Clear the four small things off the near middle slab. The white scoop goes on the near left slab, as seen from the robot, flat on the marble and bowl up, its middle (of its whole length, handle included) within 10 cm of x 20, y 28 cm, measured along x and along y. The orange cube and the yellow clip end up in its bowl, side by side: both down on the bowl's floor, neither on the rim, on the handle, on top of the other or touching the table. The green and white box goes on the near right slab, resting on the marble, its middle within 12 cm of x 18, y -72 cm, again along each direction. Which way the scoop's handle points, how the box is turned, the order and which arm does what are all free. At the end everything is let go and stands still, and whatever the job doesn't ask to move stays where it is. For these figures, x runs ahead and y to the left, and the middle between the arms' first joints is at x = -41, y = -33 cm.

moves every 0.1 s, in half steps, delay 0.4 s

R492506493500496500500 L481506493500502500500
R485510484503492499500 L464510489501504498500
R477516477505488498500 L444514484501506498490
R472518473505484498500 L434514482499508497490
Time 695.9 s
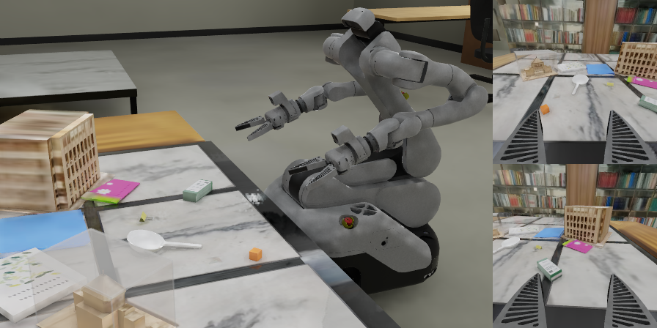C520 R491659779412534466464498593119e650612818 L536660660412536468465498594119e690609713

R470516470503482497495 L428514480499508497489
R470518470505484498495 L428514480501508498495
R469516469506484496495 L428514480500506500491
R468518471506482496500 L429514478499506497494
R468516471506482496500 L429516478499508497491
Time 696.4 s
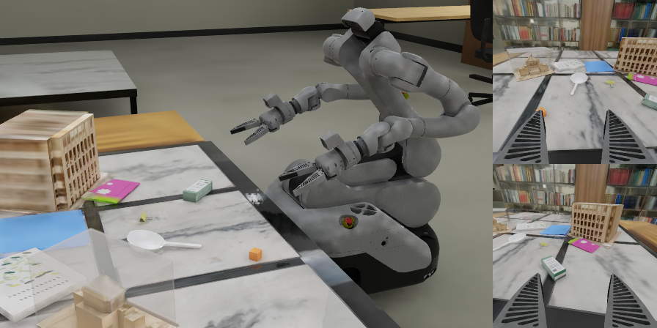C520 R487662774416536459455496589118e643622821 L526664656412538471469500595107e682624706

R470516472508482495500 L427514478501508498495
R468516471508482495495e403552537 L429516478501508496491
R468516471508482495495 L430514476499508496494
R467516473509482493500 L430514476499506496491
R467514473509482493500 L429514478500506494495
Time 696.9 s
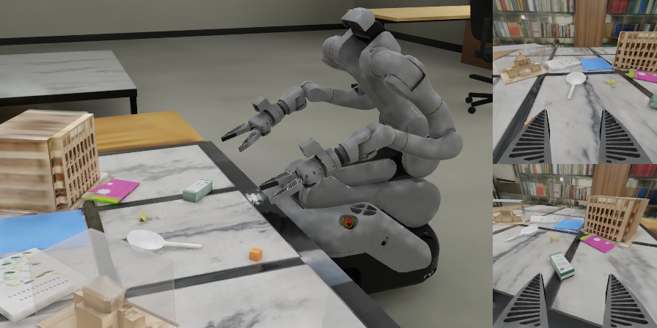C520 R480667767425542449442495581112e626637828 L509668651412541476474501597093e665642693

R467512475509482493500 L430514481500508494491
R467514475509482493500 L430514476500508494494
R465514472509482493494 L432516477501508492491
R469514469509482493494 L432514477502508490494
R468514471510482491494 L430512476502508490491
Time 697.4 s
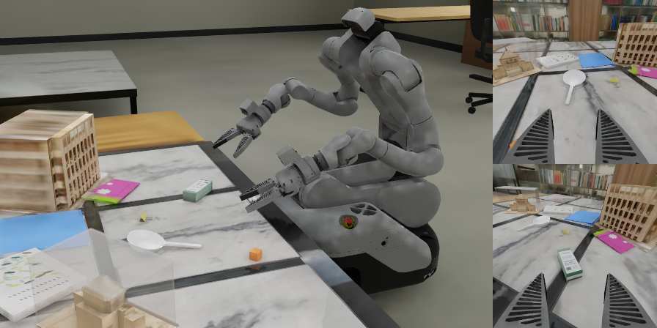C520 R474671759437551441429494571107e603647835 L493674645413545481480501598078e646651679

R469514474510484491500 L430512475500506489494
R467512475509484493500 L432512475500506487491
R467512473509484493500 L433512473503508486494
R468510478509488493500 L437508473502506488491e418460438
R471506481507490494500 L445504476500504487495
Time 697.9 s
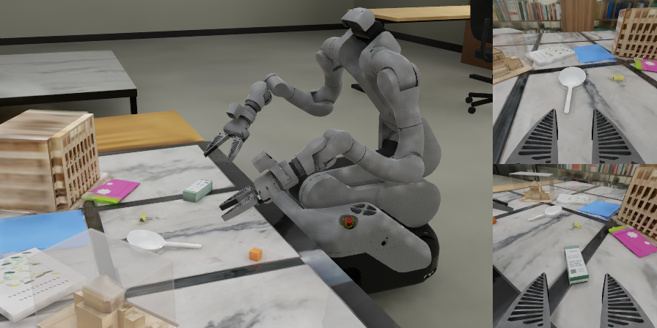C520 R468676752451560436419496558099e577649838 L477679640416553487486502599063e626651665

R476504485506492496500e437474509 L458504474500504489500
R483500494503496497500e460478511 L474498484
R481498499504496499493 L481500489499502496494
R488502491503496499494 L479504494502502494494
R489502490503496499500 L479502492502502494500
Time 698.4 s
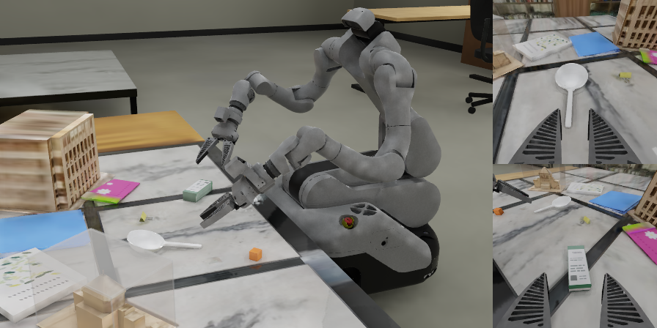C520 R462680745464567435412499548099e558646839 L463683635422563493492501600049e607644652

R491502490 L483502494502502494500
R491500495501496498500 L487502495
R493502495e480486508 L489502496501502496500
R493500495 L490502498e485478482
R490500498502498501500 L489500496501502496500
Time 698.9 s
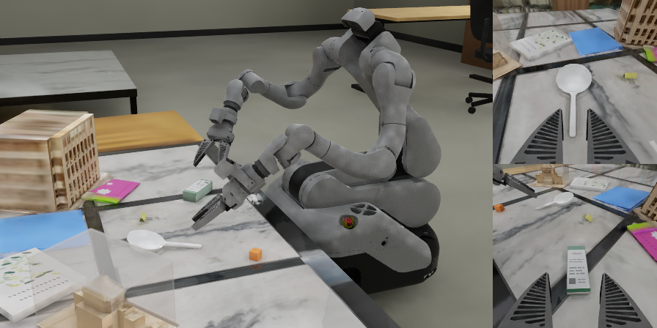C520 R460681743467569436411499545092e550643840 L458684632425566495494501600043e600640648

R493502495 L490500488
R493498495503498499500 L489498494
R497498497e488490504 L496500501
L497498501
R496502505
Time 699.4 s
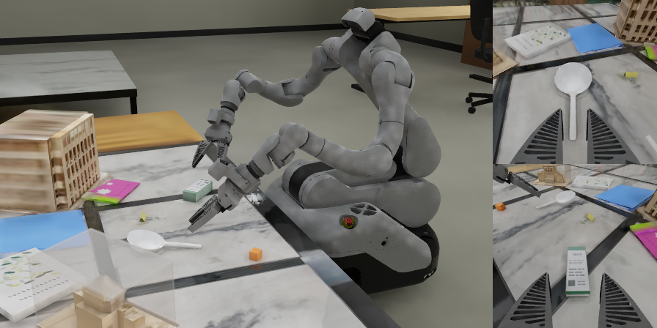C520 R459682742470570436410500543092e547641840 L455685632427568496495500600043e596636645

hold
hold
hold
hold
hold
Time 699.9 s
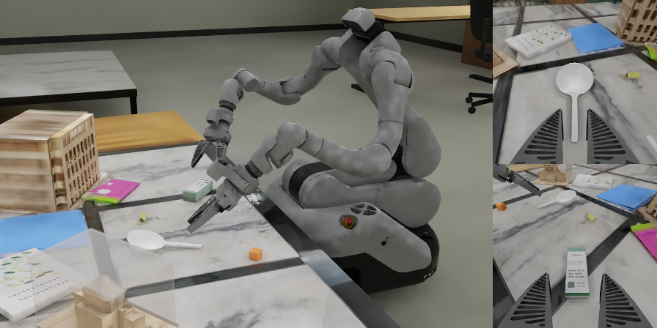C520 R458681742470571436409500542092e545640840 L454685631427569496495500600043e594635644

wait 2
R494512487 L483508500499500497500
R486524474 L467516498
R478536466 L458528491499498497500
R476542466497498501500 L459540489
R479546469 L465544491
R482546472 L470544493
R489536479 L479536494
R490526486 L485528495e485492501
R492512493500502500460 L492514493498500499460e491492497
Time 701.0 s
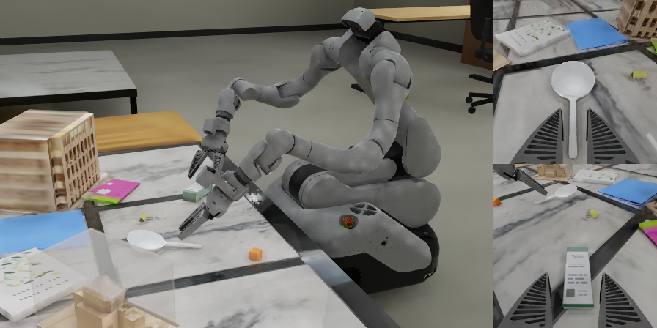C520 R455691735472571436409501541092e543642836 L447692631429570497496500600043e588633645

R495502496500500500460 L499502491499498497460
R497500501502500501460 L500498494498498499476
R501502503502500501460 L501500496498500499488
R501502503502500501460 L501500496498500499488
R501502503500500500460 L501500496500500500488
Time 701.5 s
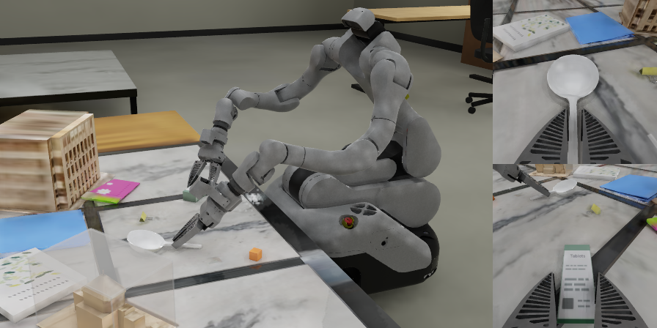C520 R453698731472571435409501541064e543644832 L443699631429570497496500600018e584632646

R498472510 L507470492
R493442519 L514440486
R492424523 L516424485
R491420520 L516422487
R494450511 L509452493
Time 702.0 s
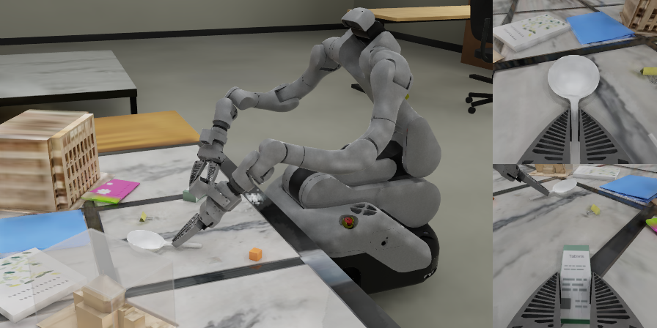C520 R453697732471571435409501541055e542643832 L443698630429571496495501600013e584631646

R497480503 L503482499
R500494500 L503500503
R501494498 L501500504
R501494498
R501494498
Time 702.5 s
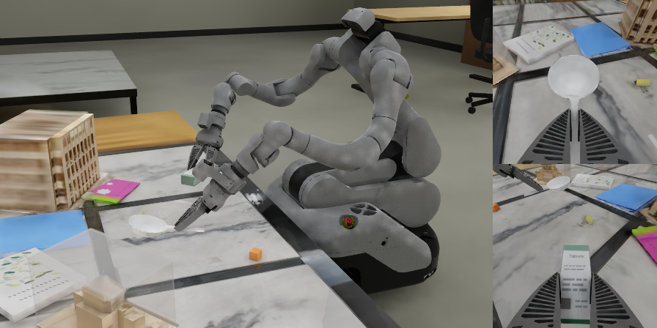C520 R451684736471571436409500541055e539639835 L446684627429570496495501600013e586628642

R500496500
hold
hold
hold
hold
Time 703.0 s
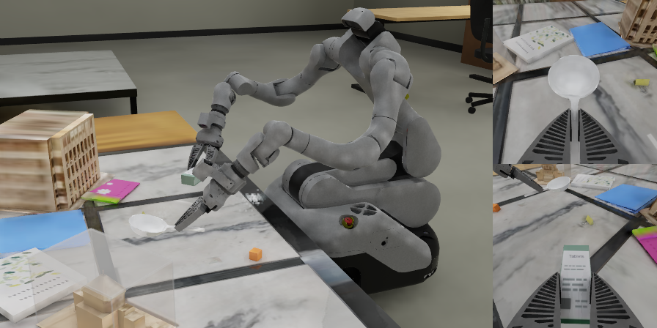C520 R451683736471571435409501541055e538639835 L446684627429570496495501600013e586628642

R497496509 L516498487500498500490
R492492521 L529494472
R488494532 L545496459498496499490
R486498538 L551496453
R485500541 L555500454499496497490
R485502541 L555502450498494499490
R487504542 L554504452500494500490
R487506542 L555506454e552488481
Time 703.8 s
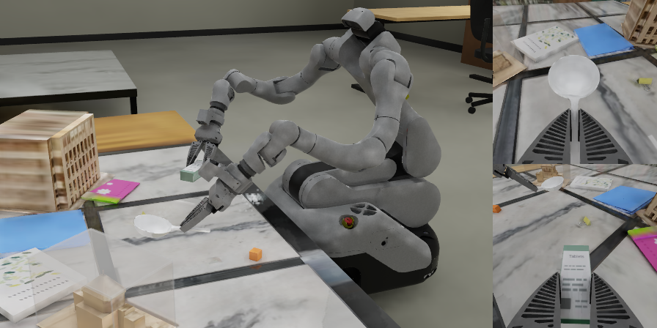C520 R450681740471571435409501541055e538637838 L451682622429570495494501600013e591628640

R486508544 L553502453498496499490e552482479
R485508541 L554500441496494499490
R485510541 L552504445
R484510543 L553506449498496499490
R484512543 L555508450498494499490
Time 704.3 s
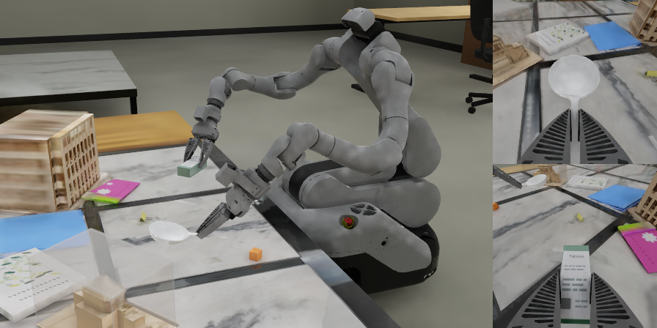C520 R446680750471571435409501541055e539634843 L465682611429571493490499599013e602627636

R484514543 L553508453
R484516543 L551510455500496500490
R484518543 L552512451
R485520541 L553516453498496499490e545482493
R485520541 L554518452498496499490
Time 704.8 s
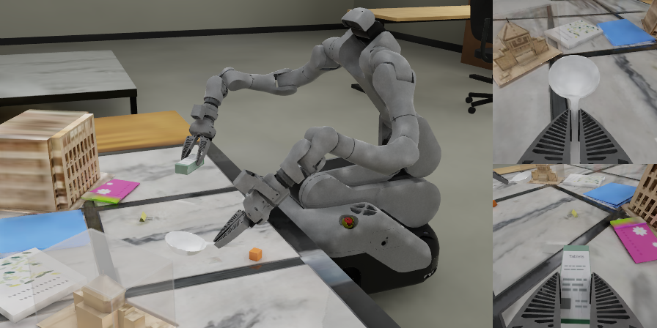C520 R443682759472570435409501541055e541631847 L477682598430571489485501599013e613624633

R485522541 L556520446498494499490
R483524541 L555520450
R486528538 L553524453498496499490
R490532535 L554524452498494499490
R494540528 L551530453
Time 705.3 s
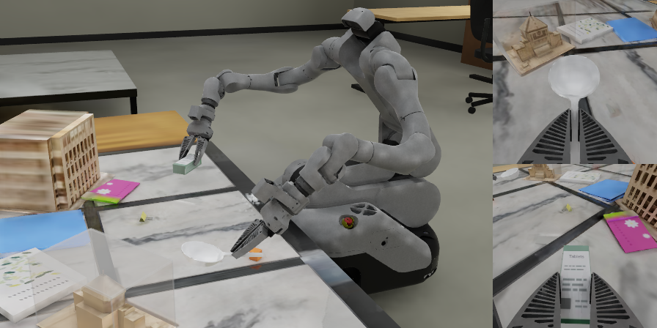C520 R439685768472570435409501541055e542630849 L490685586430570487482501598013e623621632

R494542523 L551534453499496497490
R497536514 L546538455
R497528508 L540542461
R499524504 L527540474
R499522502 L514534486
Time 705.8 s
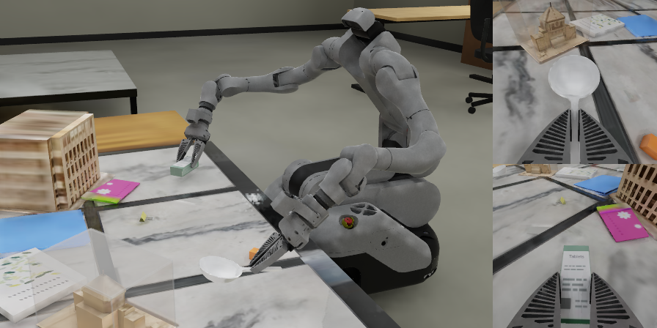C520 R436692777471571435409501541055e542630849 L502690575431570484478500598013e631619633

R500514500502500501526 L505520493498498499524
R500508500502500501526 L501508496500498500524
R500506500502500501524 L501500496498500499520
R501506503500500500505 L501500496
R501506503 L503500497
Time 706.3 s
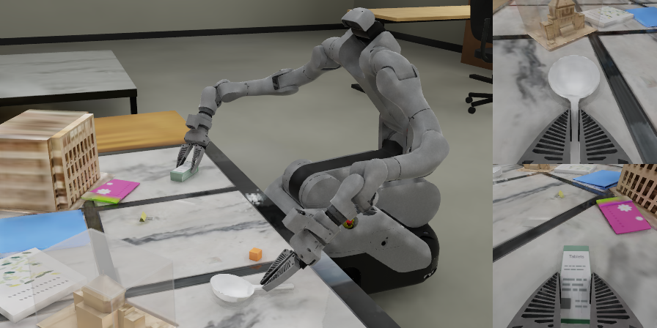C520 R436697778471571435409501541055e543632848 L508698569431571483477500597014e632619633

R502508501 L501500496
R502506501
R504488506 L501472503
R505472510 L502446511
R505452515 L488428527500500500507
R511446517 L473426539500500500507
R510444519 L458424546500500500518
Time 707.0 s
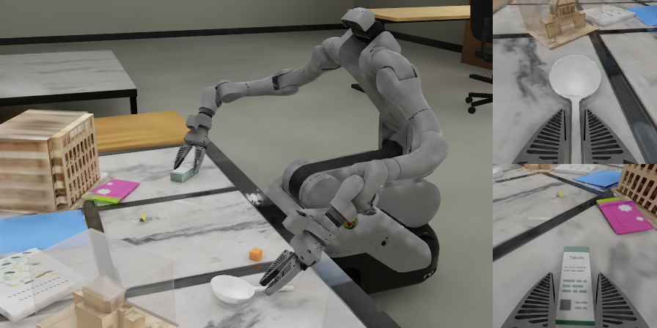C520 R436697778471571435409500541078e543632848 L509698569432571483477501597034e632619633

R513446517 L449426547500500500515
R513446517 L443426552502500501523
R513446517 L442424553501500503516
R509470510 L462450533499500502509
R505492504 L484480513e494490493
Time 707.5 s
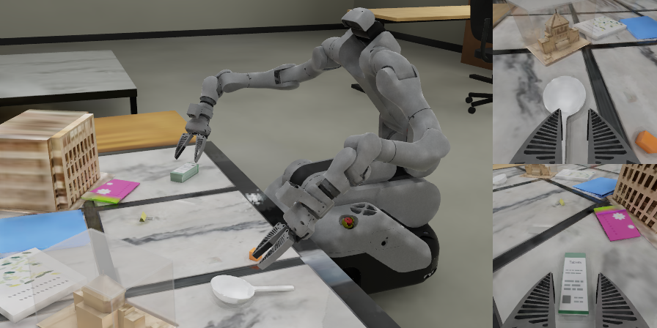C520 R437685782471570435409500541078e543627852 L503681577432571482476502597050e632617632

R504498499 Le504488495
R504498499 L502500494
R503498499
R503496499
hold
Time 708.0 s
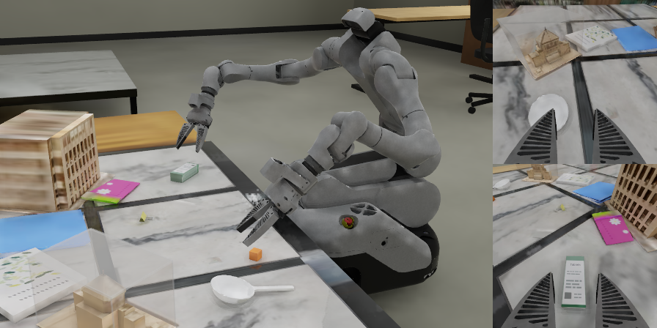C520 R438677785471571435409500541078e544623855 L494670585431571483477501597068e626618631

hold
hold
hold
hold
hold
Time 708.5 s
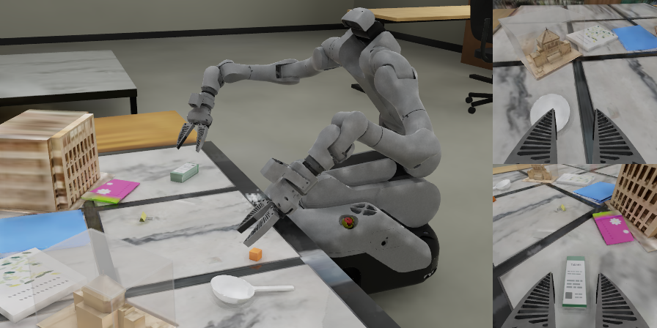C520 R438677784471571435409500541078e544623856 L495670584431571482476501597068e626617631

L493506506e497504501
L475522523504502501500e484512503
L444538548509504503500e464522504
L414548571511506504500e442528507
L388548597511508506500e423532512
L364542623511510506500e407532517
L348534649511514506500e390526522
L338516669508518507500e382516527
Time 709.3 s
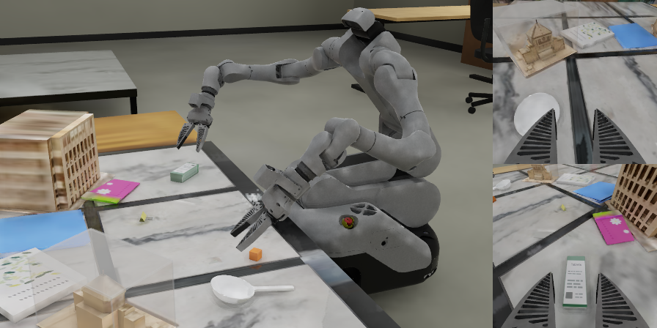C520 R438677784471571435409500541078e544623856 L488677591431571487478498598068e621620631

L339500684504518508500e378506532
L349482687499520508500e377494538
L361468681495520509500e383484540
L379460669492520510500e393474542
L399454648490518509500e406470540
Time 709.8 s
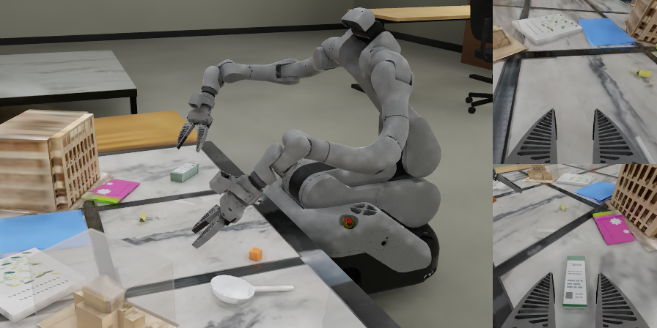C520 R438677784471571435409500541078e544623856 L455691628430571500491490599068e596625637

L421456618488514509500e423470536
L442462589489510507500e442474530
L464470553494506504500e465482519
L482480521e485490507
L494492504
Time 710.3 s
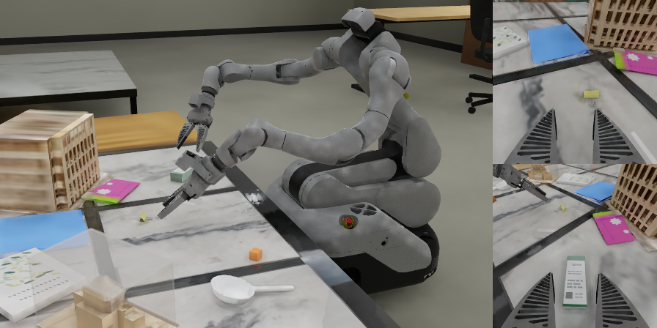C520 R438677784471571435409500541078e544623856 L427688670427568508508497600068e571622646

L497496501
L497496501
L497496501
L499496502
hold
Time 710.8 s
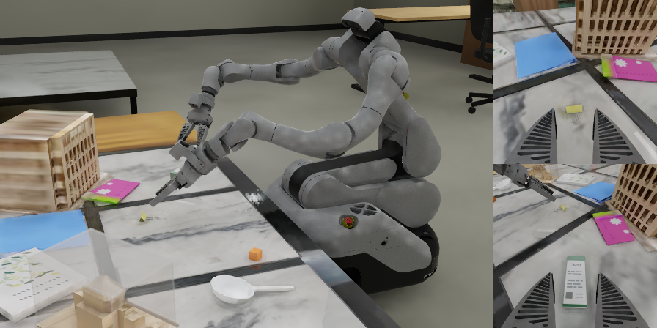C520 R438677784471571435409500541078e544623856 L421684679426567508512501599068e563618651

hold
L483508505501494498500
L468516505499490497500
L459530508499486496500
L456542505499482496500
L462548505499490496500
L469546508
L477534500
L483526500
L490512498499500502460
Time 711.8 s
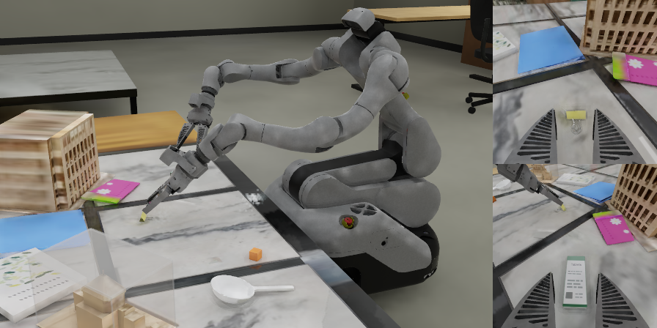C520 R438677784471571435409500541078e544623856 L414692680428569500501501600068e555616659

L496502501499500502460
L500500500500500500460
L500500500500500500460
L500500500500500500460
L501502498500500500460
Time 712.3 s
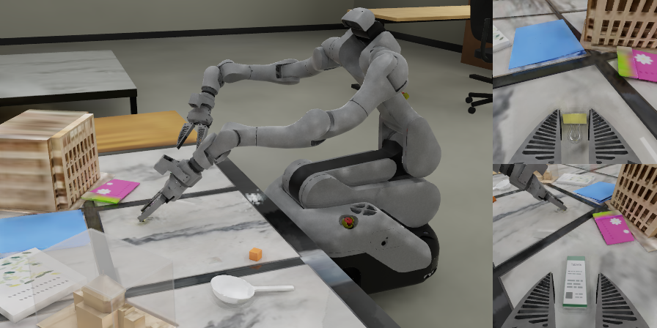C520 R438677784471571435409500541078e544623856 L409699680428570500501501600045e550613665

L505470491
L512440485
L516428480
L516432478
L511460487
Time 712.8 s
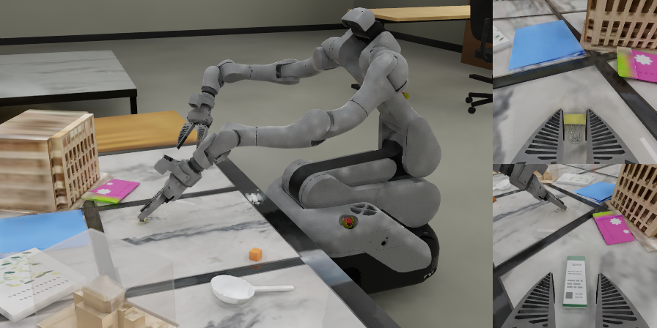C520 R438677784471571435409500541078e544623856 L409698680428569500501501600040e550613664

L505488493
hold
hold
L503498499e501502498
L501492496502500501490e505506498
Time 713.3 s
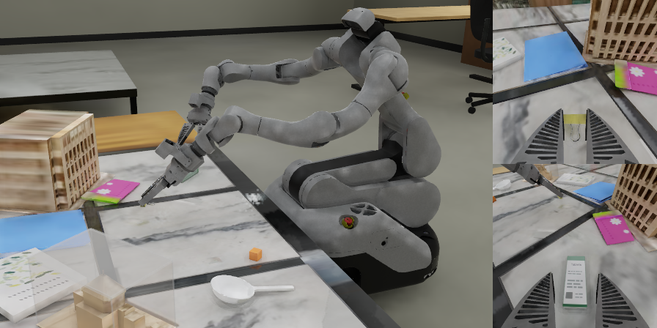C520 R438677784471571435409500541078e544623856 L411684677428569500501501600040e554613658

L500484489501502504490e510514495
L502482484502504505490e517522494
L507480470502504505490e524528492
L512480455502502505490e529534491
L520480439502498507490e536540490
L533484416502496505490e542544490
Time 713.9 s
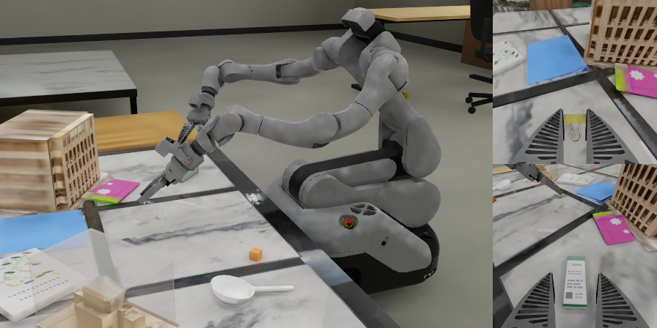C520 R438676784471571435409500541078e544623856 L411681674426567501501500600040e555615657

L547492389501492503490e548546490
L564500370500486500490e552546491
L583506356500482500490e558548493
L603514340499478497490e562548495
L622524334500476494490e563546497
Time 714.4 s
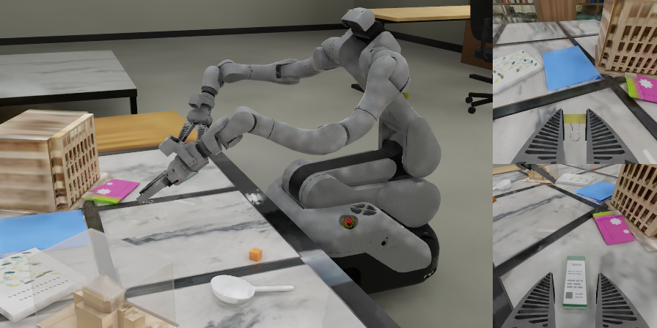C520 R438676784471571435409500541078e544623856 L415673656422562500499499600040e564623655

L641526334503472492490e562542499
L655528339503470492490e563540502
L663530351501468492490e563536504
L666528367503468492490e557532506
L659524386503470492490e551526506
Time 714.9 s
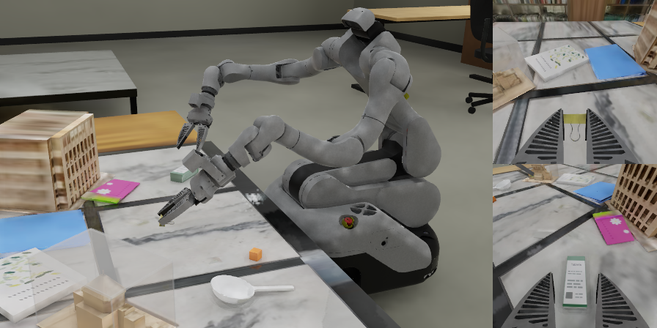C520 R438676784471571435409500541078e544623856 L439673614424563484479500598040e578634653

L644520410503474492490e545520506
L621516431502478494490e537516505
L593510451501484496490e528512504
L555508473501490496490e516506502
L522504491e506502500
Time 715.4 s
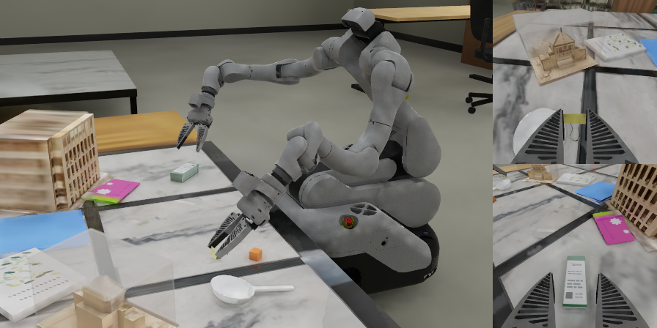C520 R438676784471571435409500541078e544623856 L479678578435568465453500588040e591642654

L507500498
hold
hold
hold
L497530497500502500490
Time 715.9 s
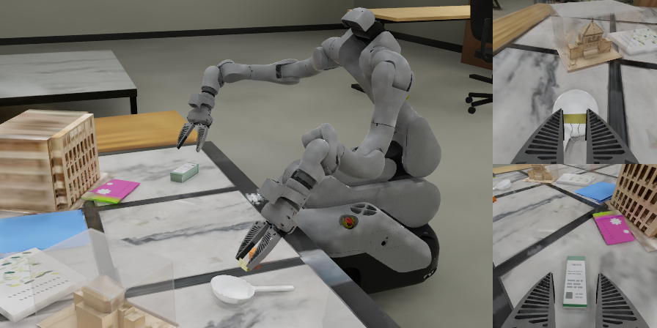C520 R438676784471571435409500541078e544623856 L495680568441570459444501583040e596644655

L491558495500504500490
L482572496
L479568494
L480552497
L482536498e481504517
L488518498501502503514e484502513
L488506504501502503512
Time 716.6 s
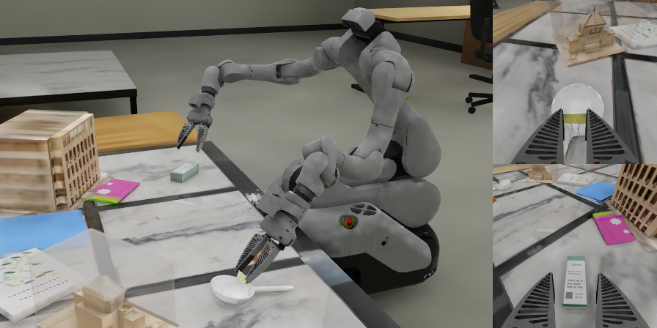C520 R438676784471571435409500541078e544623856 L494690567441570460445502583040e596646657

L492500504499502502512
L496500501
L498500499
hold
hold
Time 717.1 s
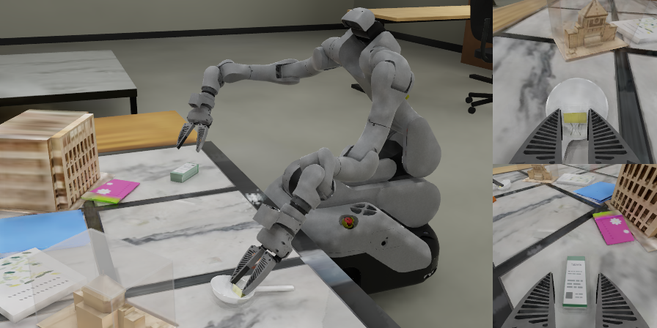C520 R438676784471571435409500541078e544623856 L492696566440570461445501584048e593647660

L507474509
L517446517
L526434522500510500500
L528438527500522500500
L534450529499530497500
L533460533498536499500
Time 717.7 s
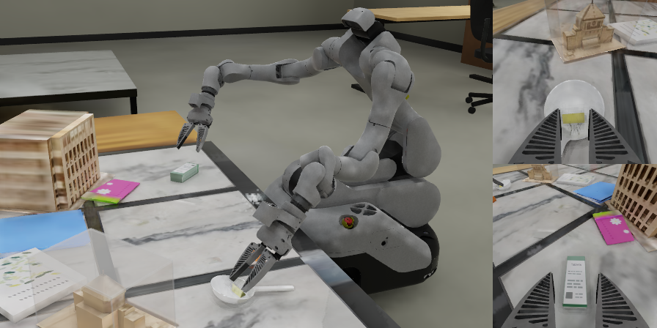C520 R438676784471571435409500541078e544623856 L492693567439569461446500584050e595646659

L534470540496538499500
L533476544496538499500
L531486550498538499500
L531492550498538499500e573468469
L529502553498540499500e570464470
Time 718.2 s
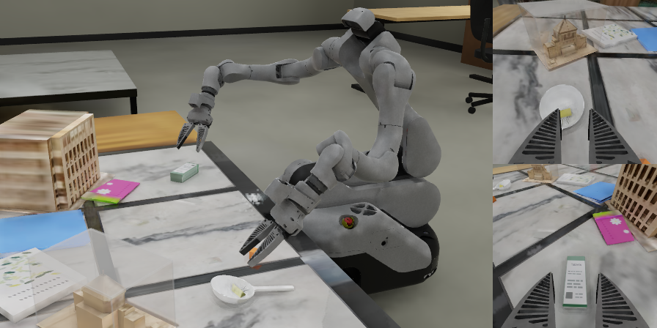C520 R438676784471571435409500541078e544623856 L498680577431569478468499595050e608643650

L537512545497538497500
L532516552498538499500
L529518553498538499500
L521514529499522497500e539458476
L521516523497520497500
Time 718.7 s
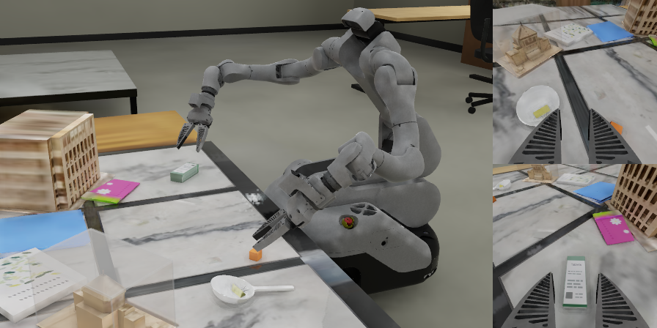C520 R438676784471571435409500541078e544623856 L504677591427568502502500600050e624636643

L520516527498524499500
L517516534500524500500
L511510517498514499500
L510508514498512499505e512466483
L508508518500512500505e511462481
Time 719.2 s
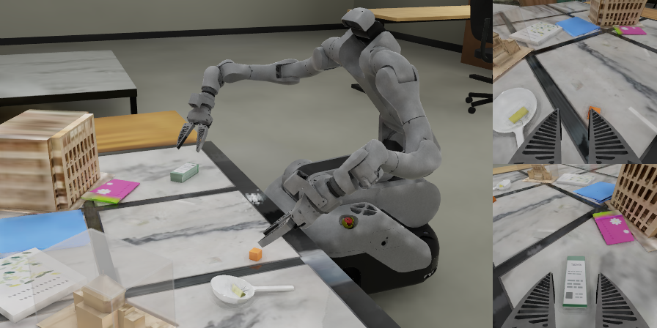C520 R438676784471571435409500541078e544623856 L509680601430568520528501596050e632628639

L514510507499510497500
L510508508499510497500
L507506511500508500500
L502502511499508502500e505466485
L504502512500508500500e507456481
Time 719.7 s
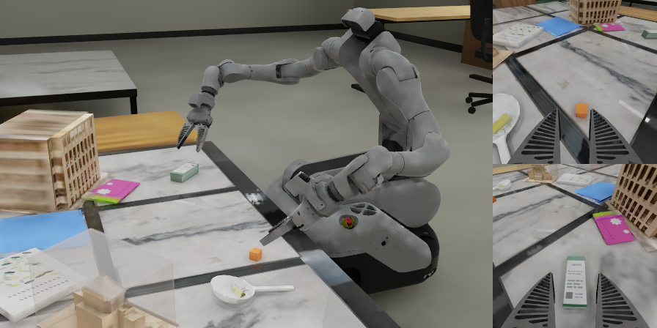C520 R438676784471571435409500541078e544623856 L512682607433568529540501591054e635621635

L512508502497508497500
L506504502
hold
Le502482494
Le502482494
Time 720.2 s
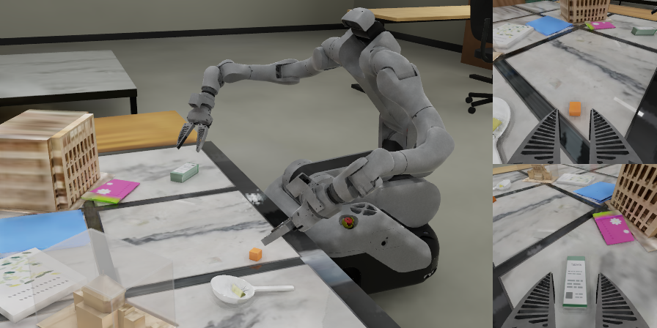C520 R438676784471571435409500541078e544623856 L513683610435568534547501588054e635615632

L503504497
hold
hold
hold
hold
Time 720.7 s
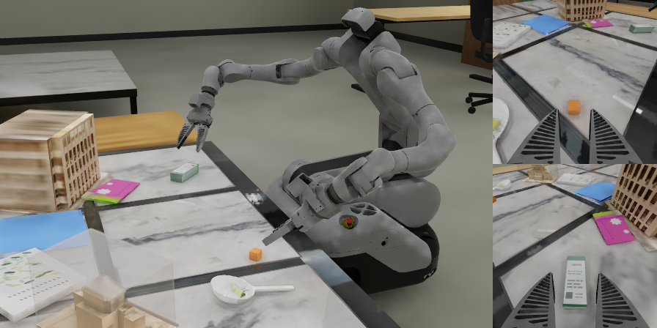C520 R438676784471571435409500541078e544623856 L514684610436569535549501587054e635613631

hold
hold
hold
L485508505
L472518513
L463528514
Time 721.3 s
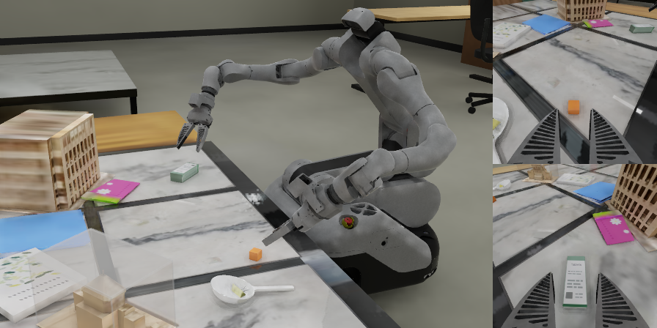C520 R438676784471571435409500541078e544623856 L514684610436569535549501587054e635613631

L464540512499500502500e470492489
L467544509e470488489
L475538499
L478526501
L484522503
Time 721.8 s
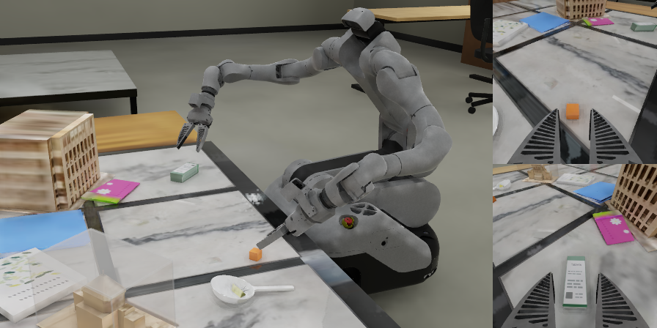C520 R438676784471571435409500541078e544623856 L509690614437569536549500587054e632614631

L491510501500500500460
L494502498500500500460e493492495
L497498497498500499463e496490494
L501500496498500499472
L501500498500500500472
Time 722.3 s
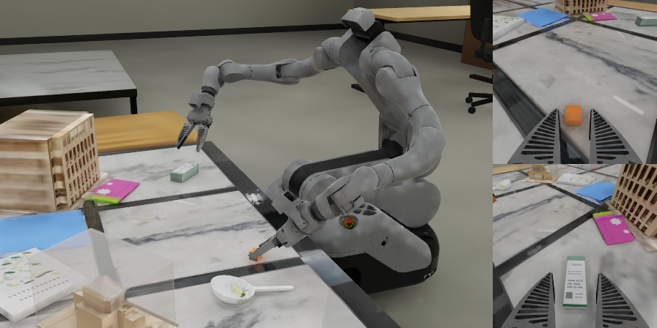C520 R438676784471571435409500541078e544623856 L504698616436568535549501587046e627615630

L501500498500500500472
L497470490
L495440483
L490422479
L492422480
L494450487e496462488
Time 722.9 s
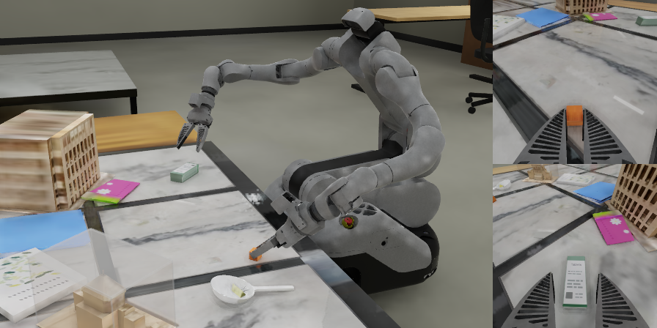C520 R438676784471571435409500541078e544623856 L503698615436568535549501587029e626613629

L495480496e496476492
L499496496
L499496497
hold
hold
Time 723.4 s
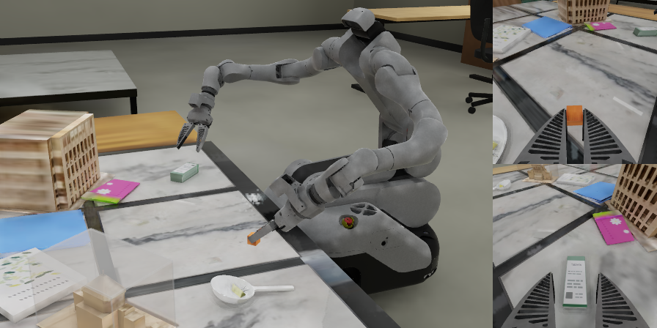C520 R438676784471571435409500541078e544623856 L502684611436568536549501587029e626607627

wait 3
L494494483500490500490
L487488465500480500490
L485488454501470498490
L483488447501466498490
L483492447503464499490
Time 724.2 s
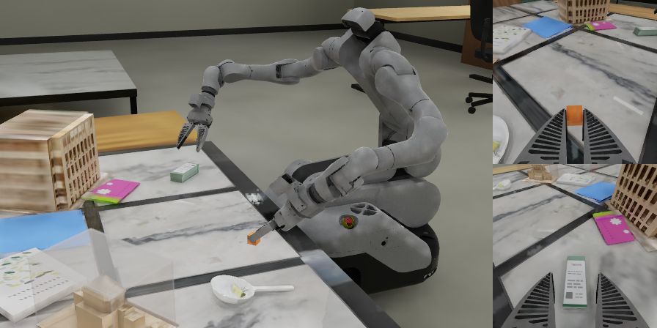C520 R438676784471571435409500541078e544623856 L502683610436568534548501588029e626606627

L484492445503464499490
L483494447503464499490
L480492444501464498490
L478492445500464500490
L474492444502464501490
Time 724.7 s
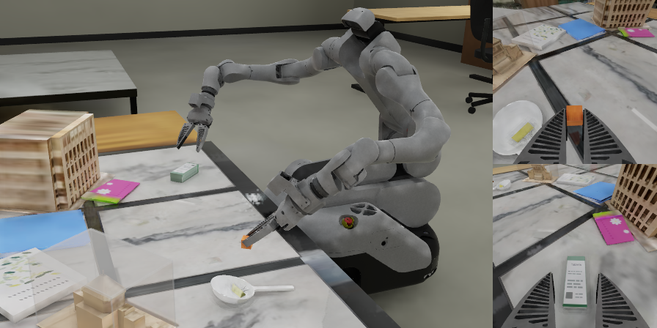C520 R438676784471571435409500541078e544623856 L497679596428568515522502598029e629607627

L475498446502464501490
L474500444502464501490
L474510448501466503490
L474518448501464503490
L480536455502464501490
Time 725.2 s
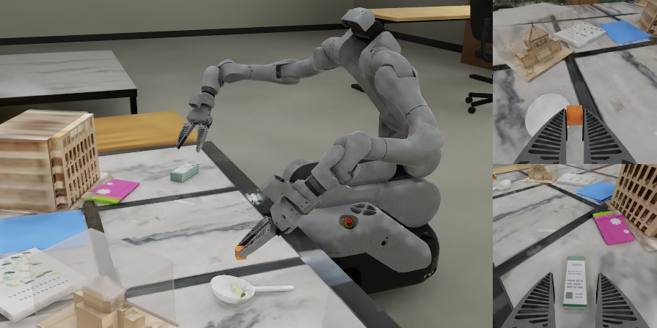C520 R438676784471571435409500541078e544623856 L493678579428569490489502599029e625613629

L482544462504464501490
L486552476504476501490
L486556491502488501490
L492542493
L496532499
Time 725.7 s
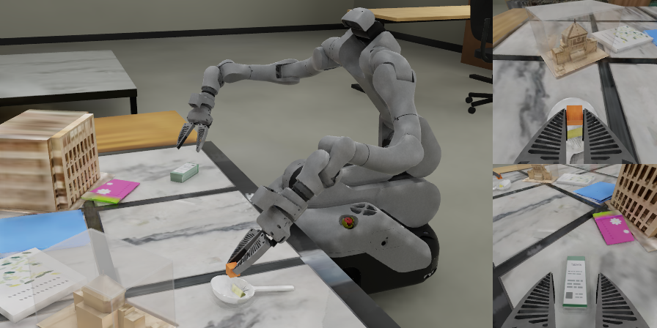C520 R438676784471571435409500541078e544623856 L488683564434568468458502591029e615624633

L499516497500500500514
L500508500500500500511
L499502502500502500510
hold
hold
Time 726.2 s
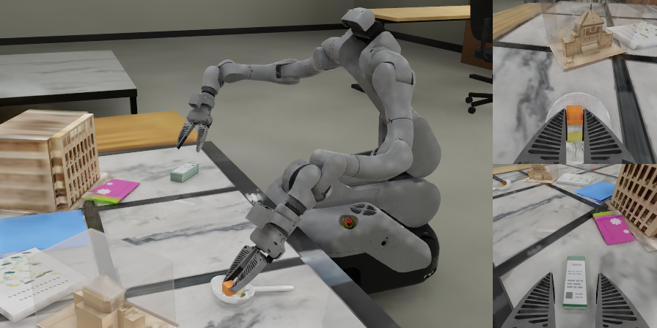C520 R438676784471571435409500541078e544623856 L486694561437568463450501586029e610629636

hold
hold
L512458509500500500508
L525414513500500500508
L530394517500500500529
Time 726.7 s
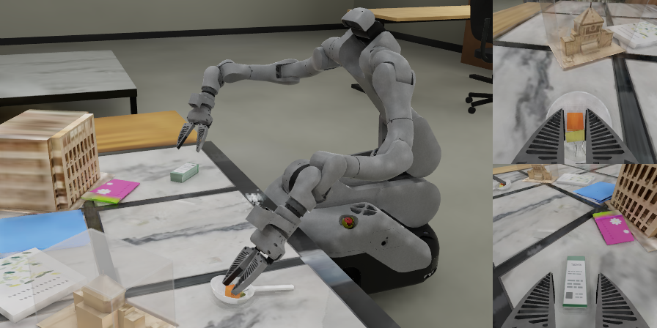C520 R438676784471571435409500541078e544623856 L486694561437568463450501587037e610629636

L531396520501500498525
L519438513501500498514
L503476503
L499496502
hold
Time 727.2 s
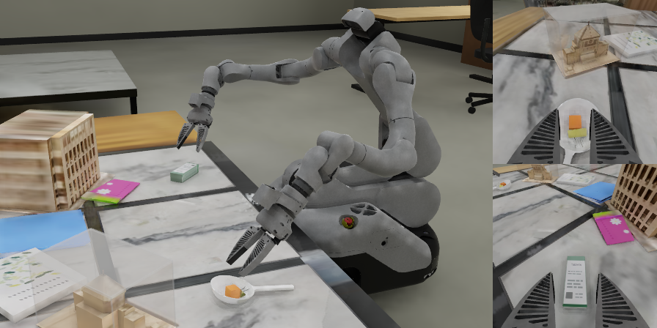C520 R438676784471571435409500541078e544623856 L491679564437568463450500586061e613628636

hold
hold
hold
hold
hold
hold
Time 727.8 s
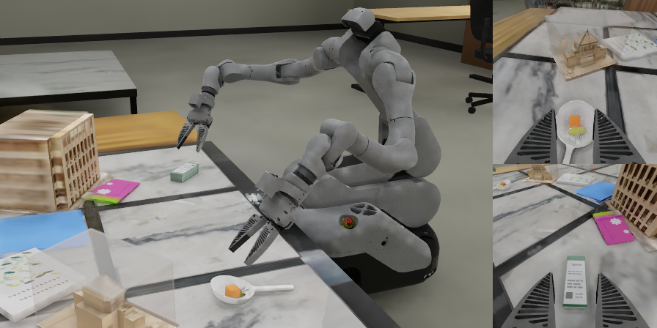C520 R438676784471571435409500541078e544623856 L492673565437569463450500586068e614627635

hold
hold
hold
hold
hold
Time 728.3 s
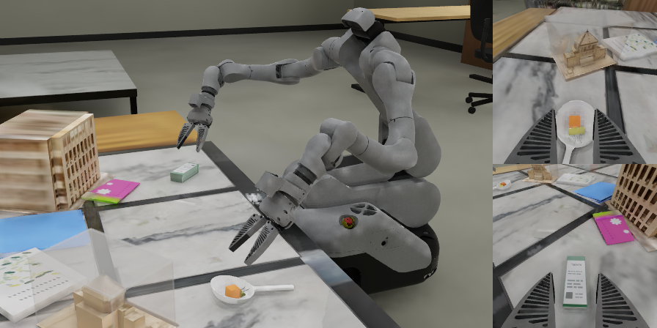C520 R438676784471571435409500541078e544623856 L492673565437569463450500587068e614627635

hold
hold
hold
hold
hold
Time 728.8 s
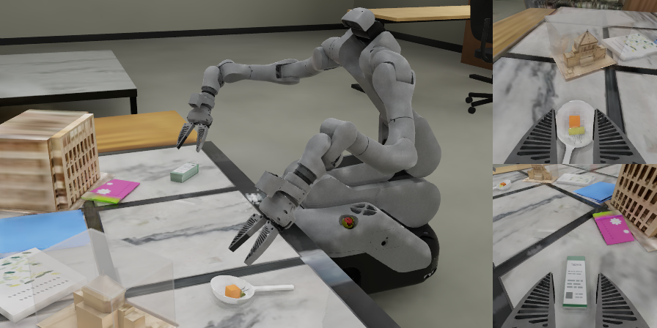C520 R438676784471571435409500541078e544623856 L492673565437569463450500587068e614627635

hold
hold
hold
hold
hold
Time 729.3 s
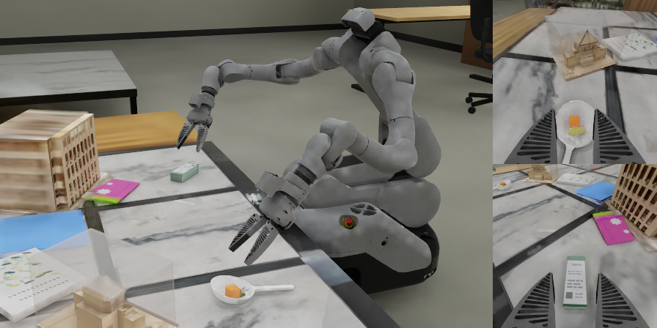C520 R438676784471571435409500541078e544623856 L492673565437569463450500587068e614627635

done
